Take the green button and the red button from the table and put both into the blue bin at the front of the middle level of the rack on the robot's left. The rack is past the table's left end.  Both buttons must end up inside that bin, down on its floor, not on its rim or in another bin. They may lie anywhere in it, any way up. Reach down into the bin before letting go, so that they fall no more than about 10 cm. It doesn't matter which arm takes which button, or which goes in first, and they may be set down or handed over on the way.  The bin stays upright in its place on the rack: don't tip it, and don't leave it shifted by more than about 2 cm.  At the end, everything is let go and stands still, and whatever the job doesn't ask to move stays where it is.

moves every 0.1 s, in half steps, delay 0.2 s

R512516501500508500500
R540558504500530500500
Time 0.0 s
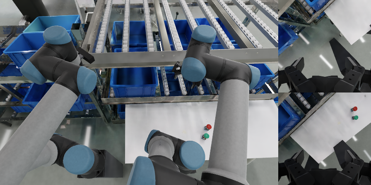C561 R556664353501600497577498437085 L431661350500600498577499436085

R570606498500554500500
R587636490500570500500
R580632477500568500500
R554596479500550500500
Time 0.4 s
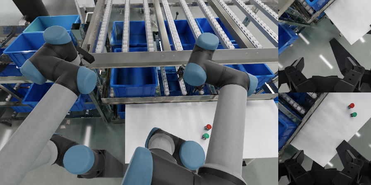C561 R565675353501600498562498422085 L431661350500600498577499436085

R523548486500524500500
R505516494498506500500
R498506496
R498506496
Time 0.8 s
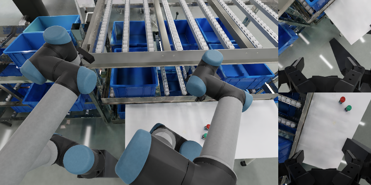C561 R574690350501600498538498408085 L431661350500600498577499436085

R498504498
R498504498
R498504498
hold
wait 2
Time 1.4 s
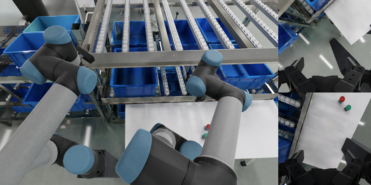C561 R574690350501600498538498408085 L431661350500600498577499436085

R506504503500504500500
R519512512500512500500
R540528526500522500500
R563546538502534500500
R586562546502546500500
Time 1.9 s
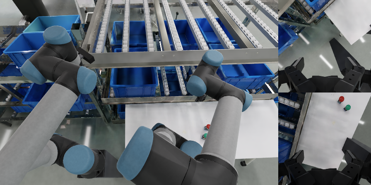C561 R577693352500600497532497405085 L431661350500600498577499436085

R604578550502556500500
R618598547500564500500
R627614540500570498500
R634632528502576498500
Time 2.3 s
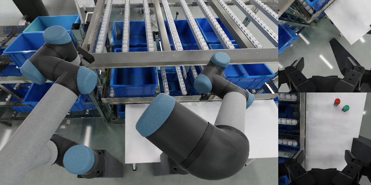C561 R591704359500600498505498400085 L431661350500600498577499436085

R637646514502580498500
R633658498502584498500
R624666479500584500500
R610670464500584500500
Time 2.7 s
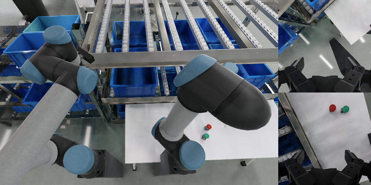C561 R618733363500600499452499412085 L431661350500600498577499436085

R597670451502582500500
R577666443502580498500
R560658435502576498500
R542644434500568500500
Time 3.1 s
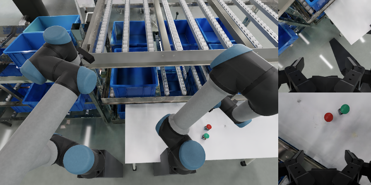C561 R634760357499600499418499443085 L431661350500600498577499436085

R528628434500562500500
R517610441500554500500
R508588451500544498500
R505564464500532498500
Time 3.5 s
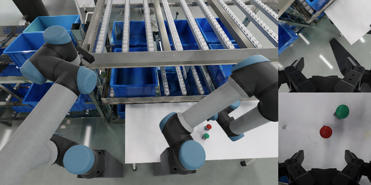C561 R641786345499600500401499483085 L431661350500600498577499436085

R502538478500520500500
R503516490502508500500
R502504498
hold
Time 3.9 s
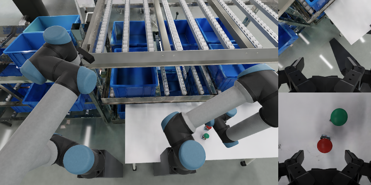C561 R642797338500600500400500502085 L431661350500600498577499436085

hold
hold
R502512498500500500480
R500524498500500500480
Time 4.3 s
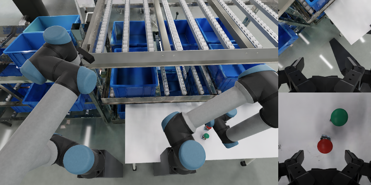C561 R642797338500600500400500502085 L431661350500600498577499436085

R500534498500500500481
R500534498500500500495
R502526498
R500524498
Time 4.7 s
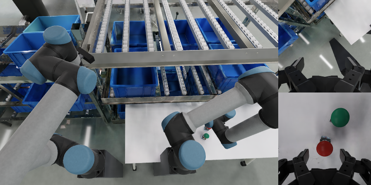C561 R642802338500600500400500502065 L431661350500600498577499436085

R500522500
R500526500
R502522500
R502522498
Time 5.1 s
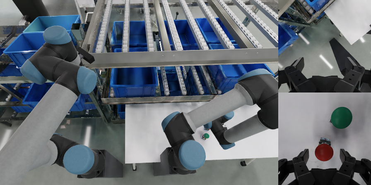C561 R641806338500600500400500502065 L431661350500600498577499436085

R502518498
R502516500
R502510500500500500460
R502506500500500500460
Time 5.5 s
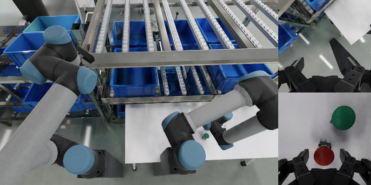C561 R641810337500600500400500502065 L431661350500600498577499436085

R502504500500500500460
R502502500500500498460
R502502500500500498461
R502500500500500500464
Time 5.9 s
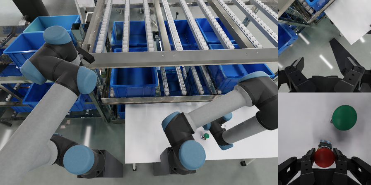C561 R641811337500600500400500502037 L431661350500600498577499436085

R500488500500500500465
R500476500500500500465
R502464502
R504464502
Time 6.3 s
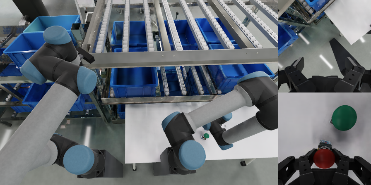C561 R641810337499600500400499502035 L431661350500600498577499436085

R504474502
R504488500
R502496500
R502496500
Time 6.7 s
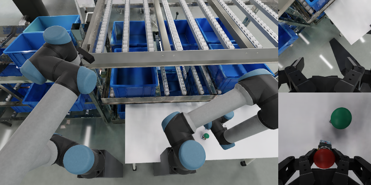C561 R641805337499600500400499502035 L431661350500600498577499436085

R502496500
R504496502
R502496502
R502498500
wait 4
R489498511502494500490
R454492540508480505490
R400482579515458511490
R341472610523436516490
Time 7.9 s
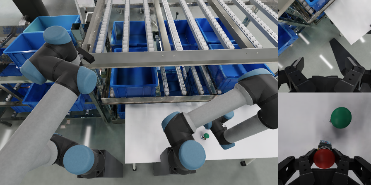C561 R639805340499600502400499498035 L431661350500600498577499436085

R288460623530418521490
R244448617536406523490
R208434596540398528490
R304454553527434516490
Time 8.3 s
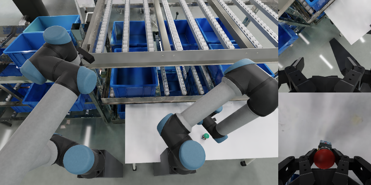C561 R610799358486598513409492459035 L431661350500600498577499436085

R296448530526432518490
R266436509532424523490
R295442504528434521490
R307440479528440521490
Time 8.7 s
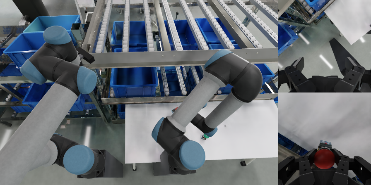C561 R569789368465591520441495420035 L431661350500600498577499436085

R301432458530436523490
R249412431537420531490
R300422426532434527490
R354438431524452522490
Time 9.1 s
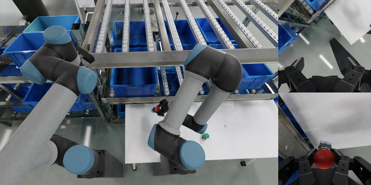C561 R523775362440579515488510401035 L431661350500600498577499436085

R412460452515470513490
R462482476505488507490
R490496495
hold
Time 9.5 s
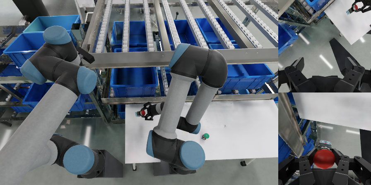C561 R504766353430571509508521402035 L431661350500600498577499436085

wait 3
L504506502
L515522507500504496500
L531544517501510492500
L546568522503514488500
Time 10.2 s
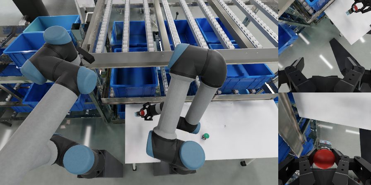C561 R503766353430571509508521403035 L432661350500600498577499436085

L558586523503518484500
L567600518504522480500
L569610512504524478500
L570614502504526478500
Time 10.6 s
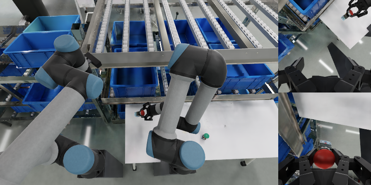C561 R503766353430571509508521403035 L442676354510600499569493428085

L567612492506526478500
L562606481506528478500
L555598473506526478500
L545584466506526480500
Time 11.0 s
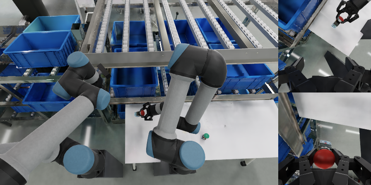C561 R503766353430571509508521403035 L453694354522598500557487419085

L537572463506522482500
L527556464505520486500
L521540470503514488500
L512522481503510492500
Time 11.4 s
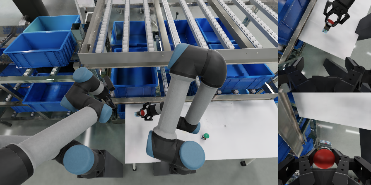C561 R503766353430571509508521403035 L460709348533594500542485411085

L507510491
L502504498
hold
hold
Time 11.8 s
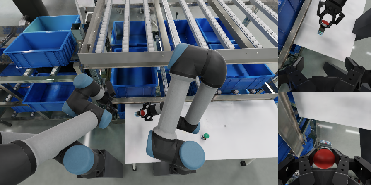C561 R503766353430571509508521403035 L462713344537593499536484408085

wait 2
L504502502
L513508511500504498500
L528518523503508494500
L545530536503512490500
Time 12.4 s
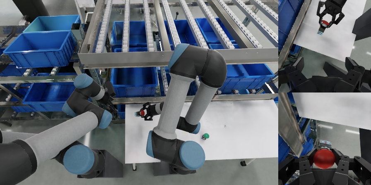C561 R503766353430571509508521403035 L463714345537593499536484408085

L556542543505514486500
L564554548505518484500
L566566546508522483500
L568578544510524483500
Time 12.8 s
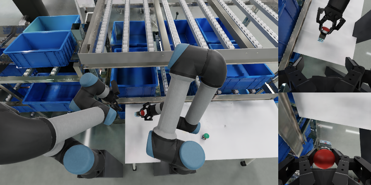C561 R503766353430571509508521403035 L471720351543590498528484405085

L567588536510524481500
L562598528512524479500
L555602515510524479500
L546604504512524481500
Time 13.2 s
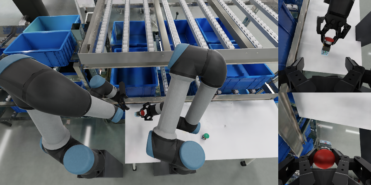C561 R503766353430571509508521403035 L484737358554584495510488401085

L539600493510522481500
L528592484512520483500
L520582480509518485500
L512566479509514489500
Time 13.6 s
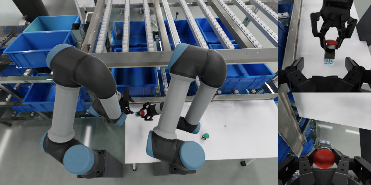C561 R503766353430571509508521403035 L491756358563577492495495400085

L508550483505510490500
L505530488505506494500
L504514496
L502504500
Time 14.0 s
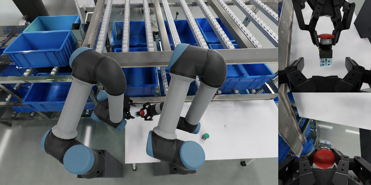C561 R503766353430571509508521403035 L493765354567574491488499401085

hold
hold
hold
L510510499500500500473
L516518497500500500473
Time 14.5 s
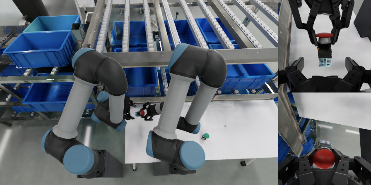C561 R503766353430571509508521403035 L493766354567573491487500401085

L522524496500500500475
L520522498500500498489
L520522498
L518520498
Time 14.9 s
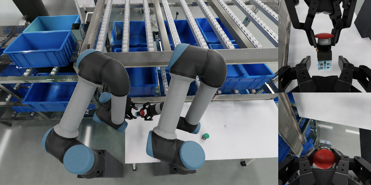C561 R503766353430571509508521403035 L496769353568573491487500401058

L516518497
L514514499
L512512499
L510508501500500500460
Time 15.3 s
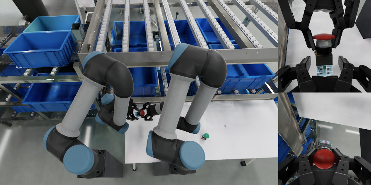C561 R503766353430571509508521403035 L499772353568573491487500401057

L508508501500500500460
L504504500500500500460
L502502500500500500460
L500500500500500500471
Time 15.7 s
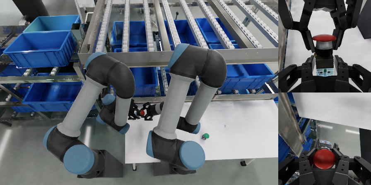C561 R503766353430571509508521403035 L500774353568573491487500401035

L500500500500500500470
R502500500502500500540 L500500500500500500470
R502498500502500500540
R502498500500500500540
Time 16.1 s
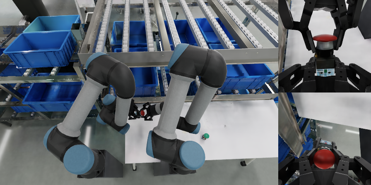C561 R503766353430571509509521403035 L500774353568573491487500401029

R502498500500500500540
R506496501500500500530 L498498500
R508492501500500500518 L496496500
R508492499500500500506 L494494501
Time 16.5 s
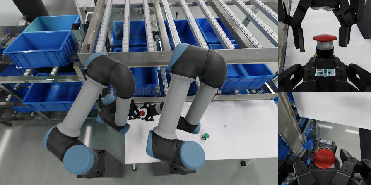C561 R503766353430570509508521403073 L500774353568573491487500401029

R508492499 L496494502
R508494497 L496492502
R508492499 L496492500
R506494499 L496494502
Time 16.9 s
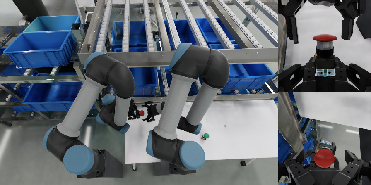C561 R505765353430570509508521403085 L499773353568573491487500401029

R512488499 L490486503
R518482496 L484478505
R516484497 L488480503
R508492499 L496490502
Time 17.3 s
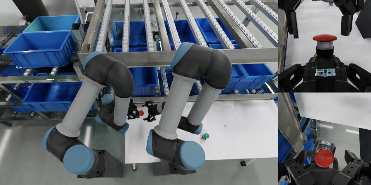C561 R506763353429570509508521403085 L498772353568573491487500401029

hold
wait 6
L491498507498496500490
L468490525496482500490
L431480550492462497490
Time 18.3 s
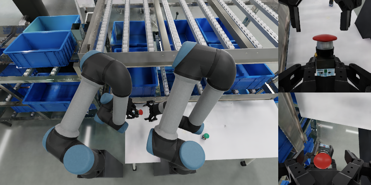C561 R508762352430570509508521403085 L497770353568573491487500401029

L393468573490444495490
L356460583489428491490
L326450585487416489490
L299446574485408485490
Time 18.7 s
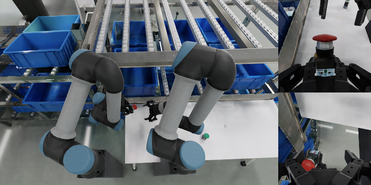C561 R508762352430570509508521403085 L483766363570571505512495401029

L282442559486406481490
L274442536488404477490
L278440512490406475490
L292444491492412475490
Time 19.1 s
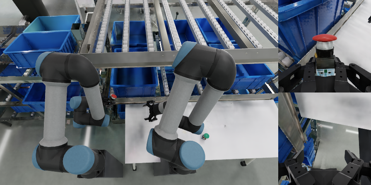C561 R508762352430570509508521403085 L446756375564566539563483424029

L311448475494424477490
L344458468498436480490
L382466469499452484490
L430480478501470490490
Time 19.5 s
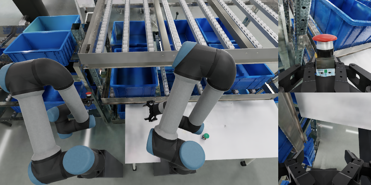C561 R508762352430570509508521403085 L409746374546560566589468467029

L469492489500486496490
L492500497
hold
hold
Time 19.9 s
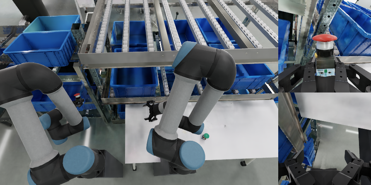C561 R508762352430570509508521403085 L397742370536557574592463484029

hold
L498506504
L487518515498500502490
L471538534495498506490
L453558552495498510490
L438576567495498512490
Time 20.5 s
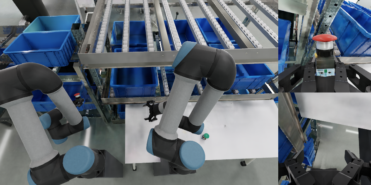C561 R508762352430570509508521403085 L396744372536558574592464484029

L423590579495498514490
L410602588493496515490
L399610595490496517490
L389616598488498517490
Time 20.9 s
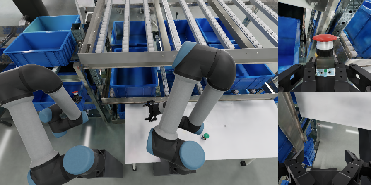C561 R508762352430570509508521403085 L382760387529563572595472487029

L379620599488498519490
L371622597486498521490
L367620592486498521490
L366616586484500519490
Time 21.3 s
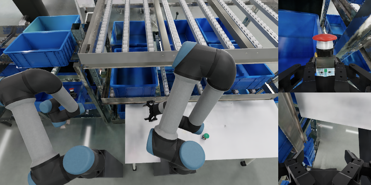C561 R508762352430570509508521403085 L360782405520571567598482490029

L364608578484500519490
L367602568484502519490
L370594559484502519490
L375584549482502516490
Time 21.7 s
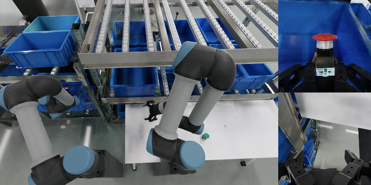C561 R508762352430570509508521403085 L339799419512579561599492491029

L382574540482502516490
L393566530485504515490
L406558520485504513490
L417548513487502511490
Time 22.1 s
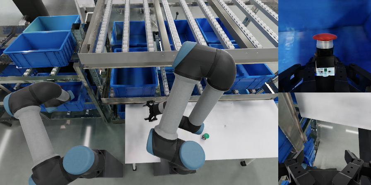C561 R508762352430570509508521403085 L314815428503586551599503490029

L429540506487502509490
L444532503491502507490
L460524500491502505490
L476514500
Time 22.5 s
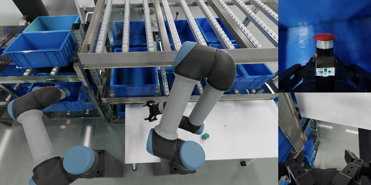C561 R508762352430570509508521403085 L300822430498590544599508488029

L488508497
L496504498
L500504498
L500504498
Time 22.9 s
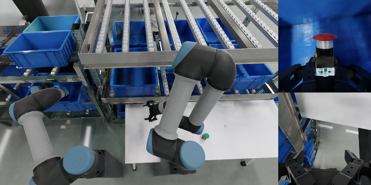C561 R508762352430570509508521403085 L297824431497590543599509487029

L500504498
L500504498
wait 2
L500500500500500500540
L500500500500500500540
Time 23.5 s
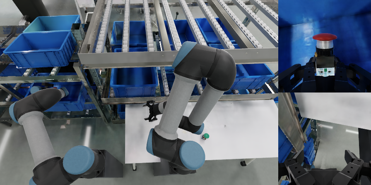C561 R508762352430570509508521403085 L297824430497590543599509487029

L500496498500500500540
L500494496500500500540
L500494498500500500535
L498494502500500500524
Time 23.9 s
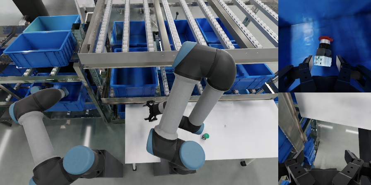C561 R508762352430570509508521403085 L297824430497591542599509487061

L498494502500500500512
L498494502
L498494502
L498494502
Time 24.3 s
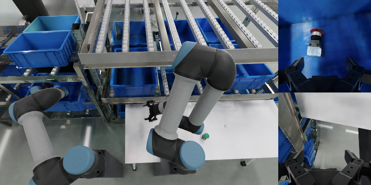C561 R508762352430570509508521403085 L297824430497591542599509487085

L498496502
L500496502
L504496500
L514494499502500498500
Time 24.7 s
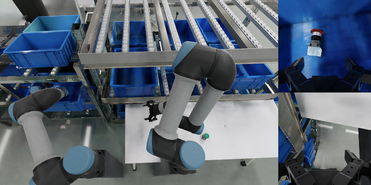C561 R508762352430570509508521403085 L297824430497591542599509487085

L528488499506500497500
L544478498509498495500
L561470495511498493500
L575462493511496491500
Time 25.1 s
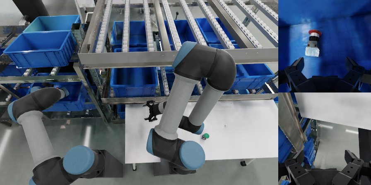C561 R508762352430570509508521403085 L300822429498590544599508487085

L590454486513496489500
L602444479515496487500
L613434470517498486500
L622426461518498484500
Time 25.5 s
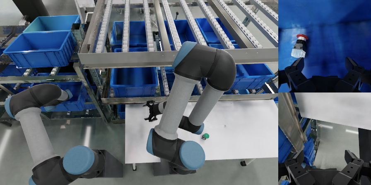C561 R508762352430570509508521403085 L316814426503586552600502491085

L627414451518498482500
L632406440516498481500
L637398430516500481500
L640392420516500481500
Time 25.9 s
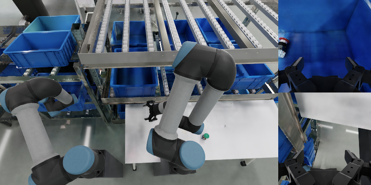C561 R508762352430570509508521403085 L336801419510579560599493492085

L636386414516502479500
L633384406514502479500
L627384403512502479500
L621384403510502481500
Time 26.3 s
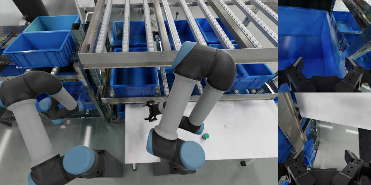C561 R508762352430570509508521403085 L363779402521570568598481490085

L611388404510502481500
L601394409510504483500
L588404414507504485500
L575416424505504488500
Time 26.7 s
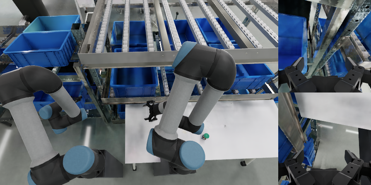C561 R508762352430570509508521403085 L382760386529564572595471488085

L560430437505502490500
L544448454503502492500
L527468470503502494500
L513488487
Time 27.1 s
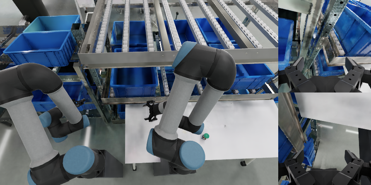C561 R508762352430570509508521403085 L395744372535558574592464484085

L504498496
hold
hold
hold
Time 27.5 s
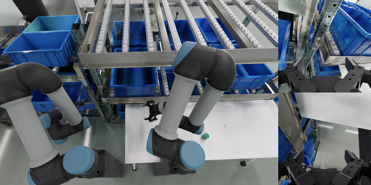C561 R508762352430570509508521403085 L397743370536557574592463484085

hold
R512506505500502498500
R548520520501508490500
R601542537500514482500
R658562548501522472500
R709576545497528466500
R748586528494536459500
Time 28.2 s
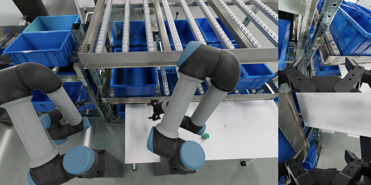C561 R520766357436576514504521402085 L397743370536557574592463484085

R777590499488538457500
R791590460484542454500
R788584420478542456500
R770578384473542461500
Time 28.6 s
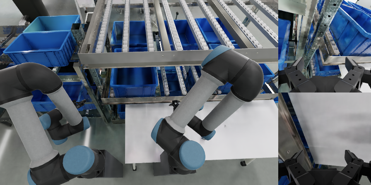C561 R565781360462590521487518402085 L397743370536557574592463484085

R740568359471540467500
R699556347470536473500
R652544355474532478500
R607532379479524484500
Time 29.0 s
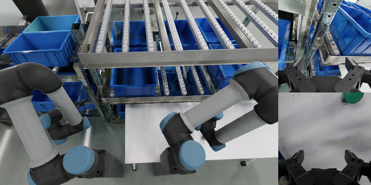C561 R618795336492599510462506408085 L397743370536557574592463484085

R561520421487514491500
R525510464494506497500
R505506492
R498504500
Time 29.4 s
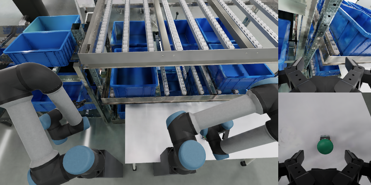C561 R632799320500600501453501412085 L397743370536557574592463484085

R496504500
R496504500
R496504500
hold
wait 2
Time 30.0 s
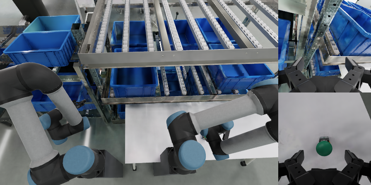C561 R633800319500600500452500412085 L397743370536557574592463484085

hold
R500512500500500500480
R500524500500500500480
R500532500500500500481
R502530500500500500495
R502526500
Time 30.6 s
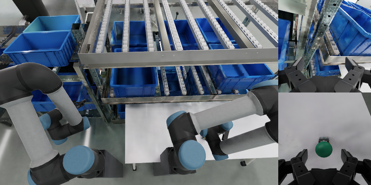C561 R632803319500600500452500412065 L397743370536557574592463484085

R502524500
R502522500
R502520500
R502518500
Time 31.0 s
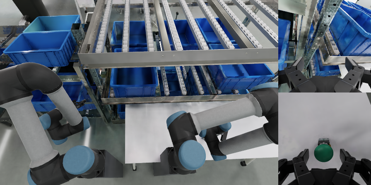C561 R632807319500600500452500412065 L397743370536557574592463484085

R502512500
R502508500500500500460
R502506500500500500460
R500504500500500500460
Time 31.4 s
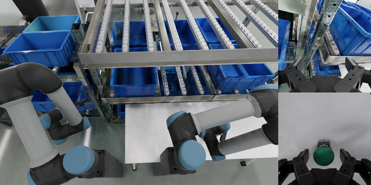C561 R633810319500600500452500412064 L397743370536557574592463484085

R500502500500500500460
R500500500500500500462
R502500500500500500465
R500488500500500500465
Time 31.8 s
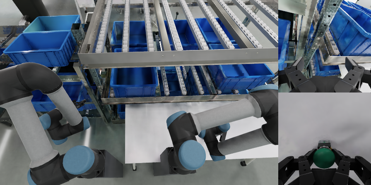C561 R633811319500600500452500412035 L397743370536557574592463484085

R500476500500500500465
R502466500
R504464500
R502476500
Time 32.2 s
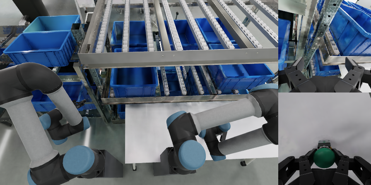C561 R632808319499600500452500412035 L397743370536557574592463484085

R502488500
hold
hold
hold
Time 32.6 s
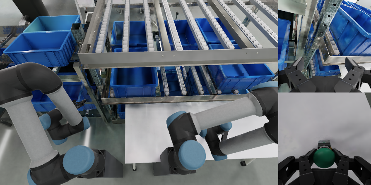C561 R632805320499600501452500412035 L397743370536557574592463484085

hold
R493496509502498500490
R470490541506494503490
R436482583513486507490
R395472623521480514490
R351462643526476520490
R308450651528474527490
R270438642527470531490
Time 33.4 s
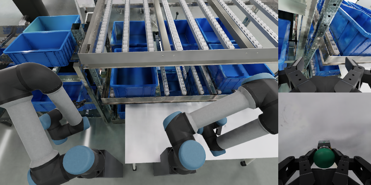C561 R619802335493599509460506408035 L397743370536557574592463484085

R240428619525468536490
R219422587520466542490
R210416548514468545490
R220414511508468543490
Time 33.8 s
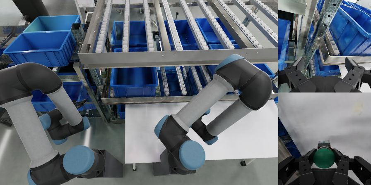C561 R570789361466591522478516404035 L397743370536557574592463484085

R241416477502470540490
R275422456499474538490
R318432445497478532490
R364446450496484526490
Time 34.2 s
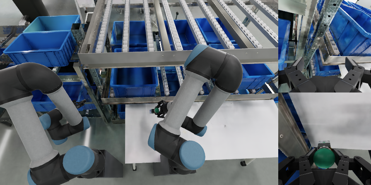C561 R527775361442580517492515402035 L397743370536557574592463484085

R419466465497490516490
R465484485497496508490
R492496495
hold
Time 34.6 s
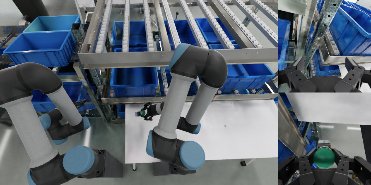C561 R504767353430571509499512401035 L397743370536557574592463484085

hold
hold
L512502505500504502500
L539510514499516506500
L580520523499534512500
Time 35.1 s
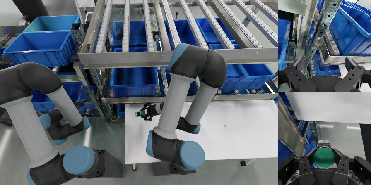C561 R503766353429570509499512401035 L397743370536557574592463483085

L622532529500552518500
L656540528502568522500
L683544521506580525500
L704548504508588525500
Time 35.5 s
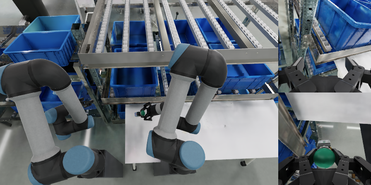C561 R503766353429570509499512401035 L413747374548561563588470462085

L716548485512594523500
L714550463512596521500
L704548444514596517500
L685544428515590515500
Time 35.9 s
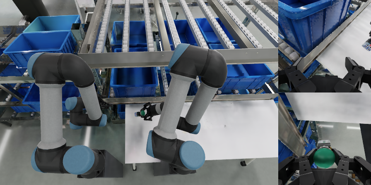C561 R503766353429570509499512401035 L450756374566567534557485419085

L662538422515582511500
L631532426511568507500
L596524440510552505500
L558514461506532503500
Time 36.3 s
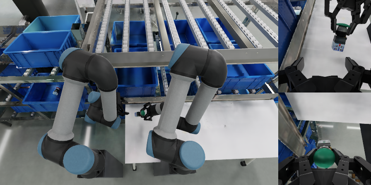C561 R503766353429570509499512401035 L483763361569572502506497400085

L524506484504514500500
L506500499
hold
hold
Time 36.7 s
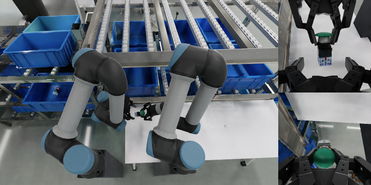C561 R503766353429570509499512401035 L493766354568573491487500401085

hold
L510508501500500500473
L518516500500500500473
L524522498500500500475
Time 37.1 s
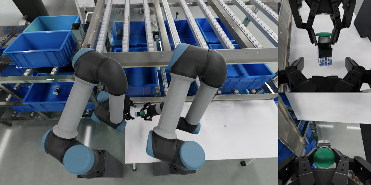C561 R503766353429570509499512401035 L493766354568573491487500401084

L522522498500500500490
L520520498
L516520499
L516516499
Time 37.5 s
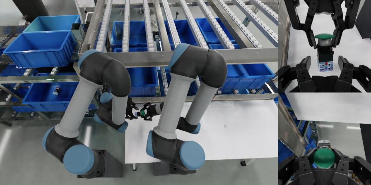C561 R503766353429570509499512401035 L497770353568573491487500401058

L514516499
L514514499
L508510499500500502460
L506506501500500502460
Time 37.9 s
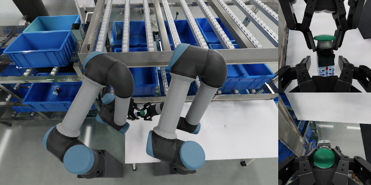C561 R503766353429570509499512401035 L500773353568573491487500401058

L502502500500500500460
L502502500500500500460
L500500500500500500470
L500500500500500500469
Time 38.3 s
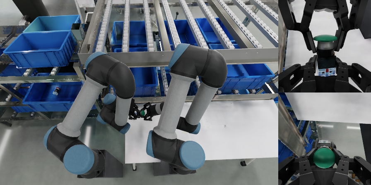C561 R503766353429570509499512401035 L501774353568573491487500401031

R500498502500500500540 L500500500500500500469
R500498502500500500540
R502498502500500500540
R502498500500500500540
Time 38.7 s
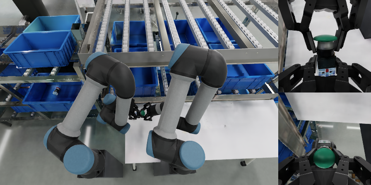C561 R503766353429570509499512401039 L501774353567573491486500401031

R506494501500500498530 L498498500
R508492499500500498518 L496496500
R510492499500500500506 L494494501
R508494499 L496494502
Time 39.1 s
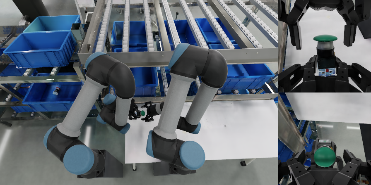C561 R504766353430570509499512401082 L500774353567573491486500401031

R508492499 L496494502
R506492499 L496494500
R506494499 L496494500
R512490497 L490486501
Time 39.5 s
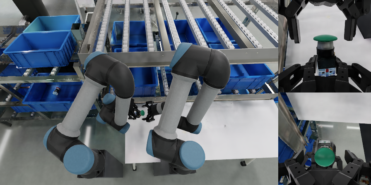C561 R505764353429570509499512401085 L500773353567573491486500401031

R520482496 L482480502
R516484497 L484482503
R508494499 L494492501
hold
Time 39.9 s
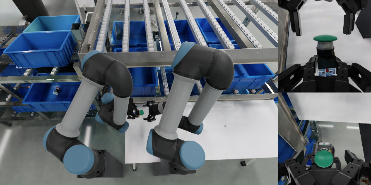C561 R508762352429570509499512401085 L497770353567573491486500401031

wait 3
L491496507500496500490
L468490525496484498490
L431480550494466497490
L391470570490446495490
L356460581488432495490
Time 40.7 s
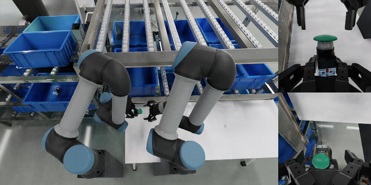C561 R508762352429570509499512401085 L494769356568573494492499400031

L324454582485420491490
L297448574483414488490
L276446558483408484490
L266444537486406483490
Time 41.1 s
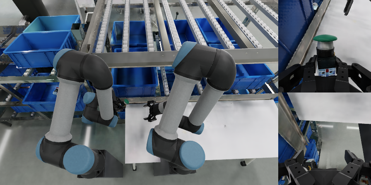C561 R508762352429570509499512401085 L462761372568570522542488410031

L264444511488406481490
L272446487490410479490
L290450469494416479490
L317456457496426482490
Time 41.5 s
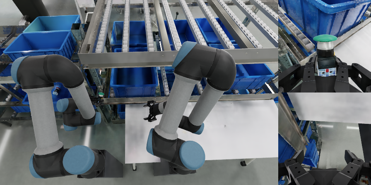C561 R508762352429570509499512401085 L425752376556566550579476444031

L350462452497440484490
L388470456497454488490
L432482470499472492490
L471492485500486496490
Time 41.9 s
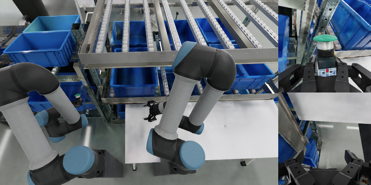C561 R508762352429570509499512401085 L393745369536563569592465483031

L492498497
hold
hold
hold
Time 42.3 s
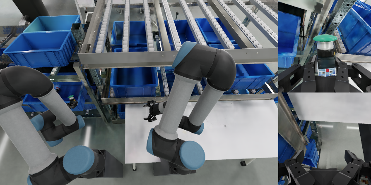C561 R508762352429570509499512401085 L387743366532562572592462492031

L496506504
L484520519498502504490
L468542539495502508490
L452564562495502510490
L437586579493502511490
L425602592493502515490
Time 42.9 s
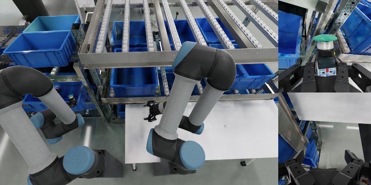C561 R508762352429570509499512401085 L382749372530564571593465492031

L414614603490504517490
L410624608488504519490
L404632612486506519490
L404634610486506521490
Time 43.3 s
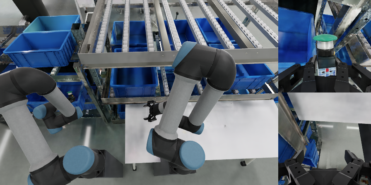C561 R508762352429570509499512401085 L369766388525570567596473492031

L404634608486508521490
L406630604484508521490
L409626596484508521490
L416618587484510519490
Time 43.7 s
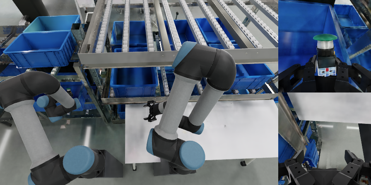C561 R508762352429570509499512401085 L351789409518578560598485490031

L423610573486510519490
L432598564486510517490
L441586553487508515490
L452572544487508513490
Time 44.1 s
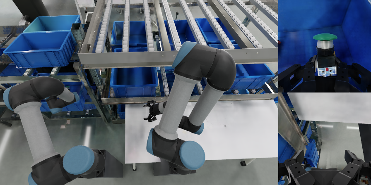C561 R508762352429570509499512401085 L335810424511585551599496485031

L463558533489506509490
L474544522493506507490
L485528511496504504490
L494514503
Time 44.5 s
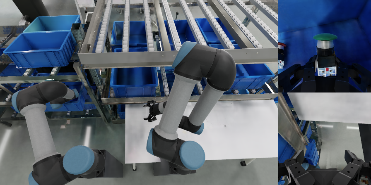C561 R508762352429570509499512401085 L326822432507589545598502480031

L498506498
L500506498
L500506498
L500506498
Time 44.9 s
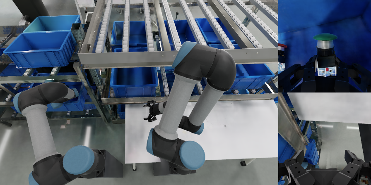C561 R508762352429570509499512401085 L325824434506590544598503479031

L500504496
L500504498
hold
L500500500500500500540
L500498498500500500540
L500496498500500500540
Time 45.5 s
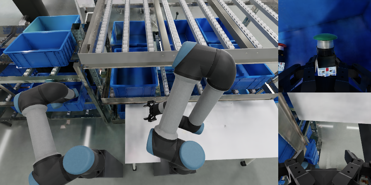C561 R508762352429570509499512401085 L325824433506590543598503479031

L500492498500500500540
L498490500500500500534
L498492500502500500522
L498494502502500500511
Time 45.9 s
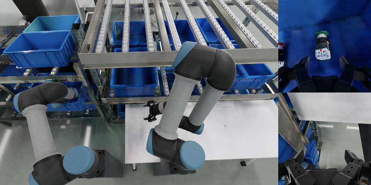C561 R508762352429570509499512401085 L325824432506590543598503479073

L500494502
hold
L500496502
L500496502
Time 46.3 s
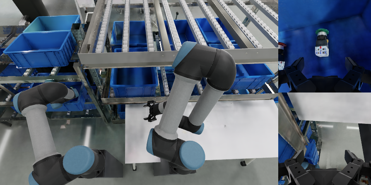C561 R508762352429570509499512401085 L325824432506590544598503479084

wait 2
L502494500
L513482491502498498500
L528464478507494495500
L545444466511492489500
L558426455513492485500
L569410442514492483500
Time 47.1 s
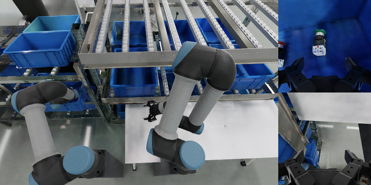C561 R508762352429570509499512401085 L328820430507589546598502481084

L579396427514490481500
L586386415516490481500
L590380410516490479500
L589380406516492479500
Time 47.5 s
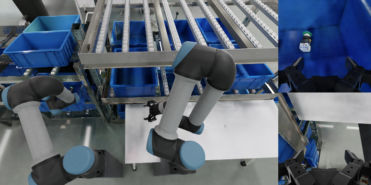C561 R508762352429570509499512401085 L341803418514583554599492487084

L587382405514492479500
L581394409512494483500
L569408422509494487500
L554430439507496489500
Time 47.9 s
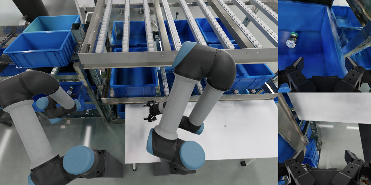C561 R508762352429570509499512401085 L357781401521575563598481490084

L534456461505498492500
L516480483
L504494496
hold
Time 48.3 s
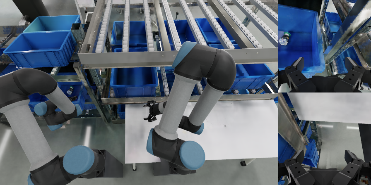C561 R508762352429570509499512401085 L366769391524571566596475492084

hold
hold
hold
hold
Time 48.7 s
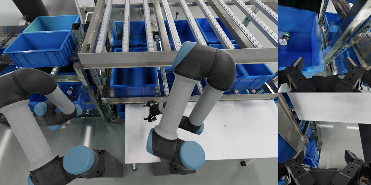C561 R508762352429570509499512401085 L366769391524571566596475492084

hold
hold
hold
hold
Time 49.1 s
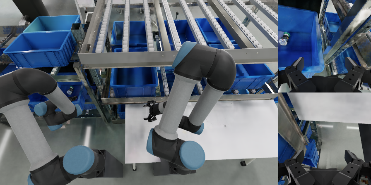C561 R508762352429570509499512401085 L367769391524571566596475492084

hold
hold
hold
hold
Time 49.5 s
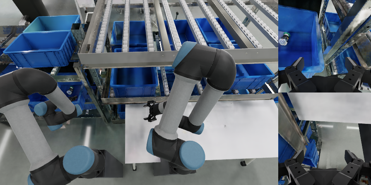C561 R508762352429570509499512401085 L367769391524571566596475492084

done
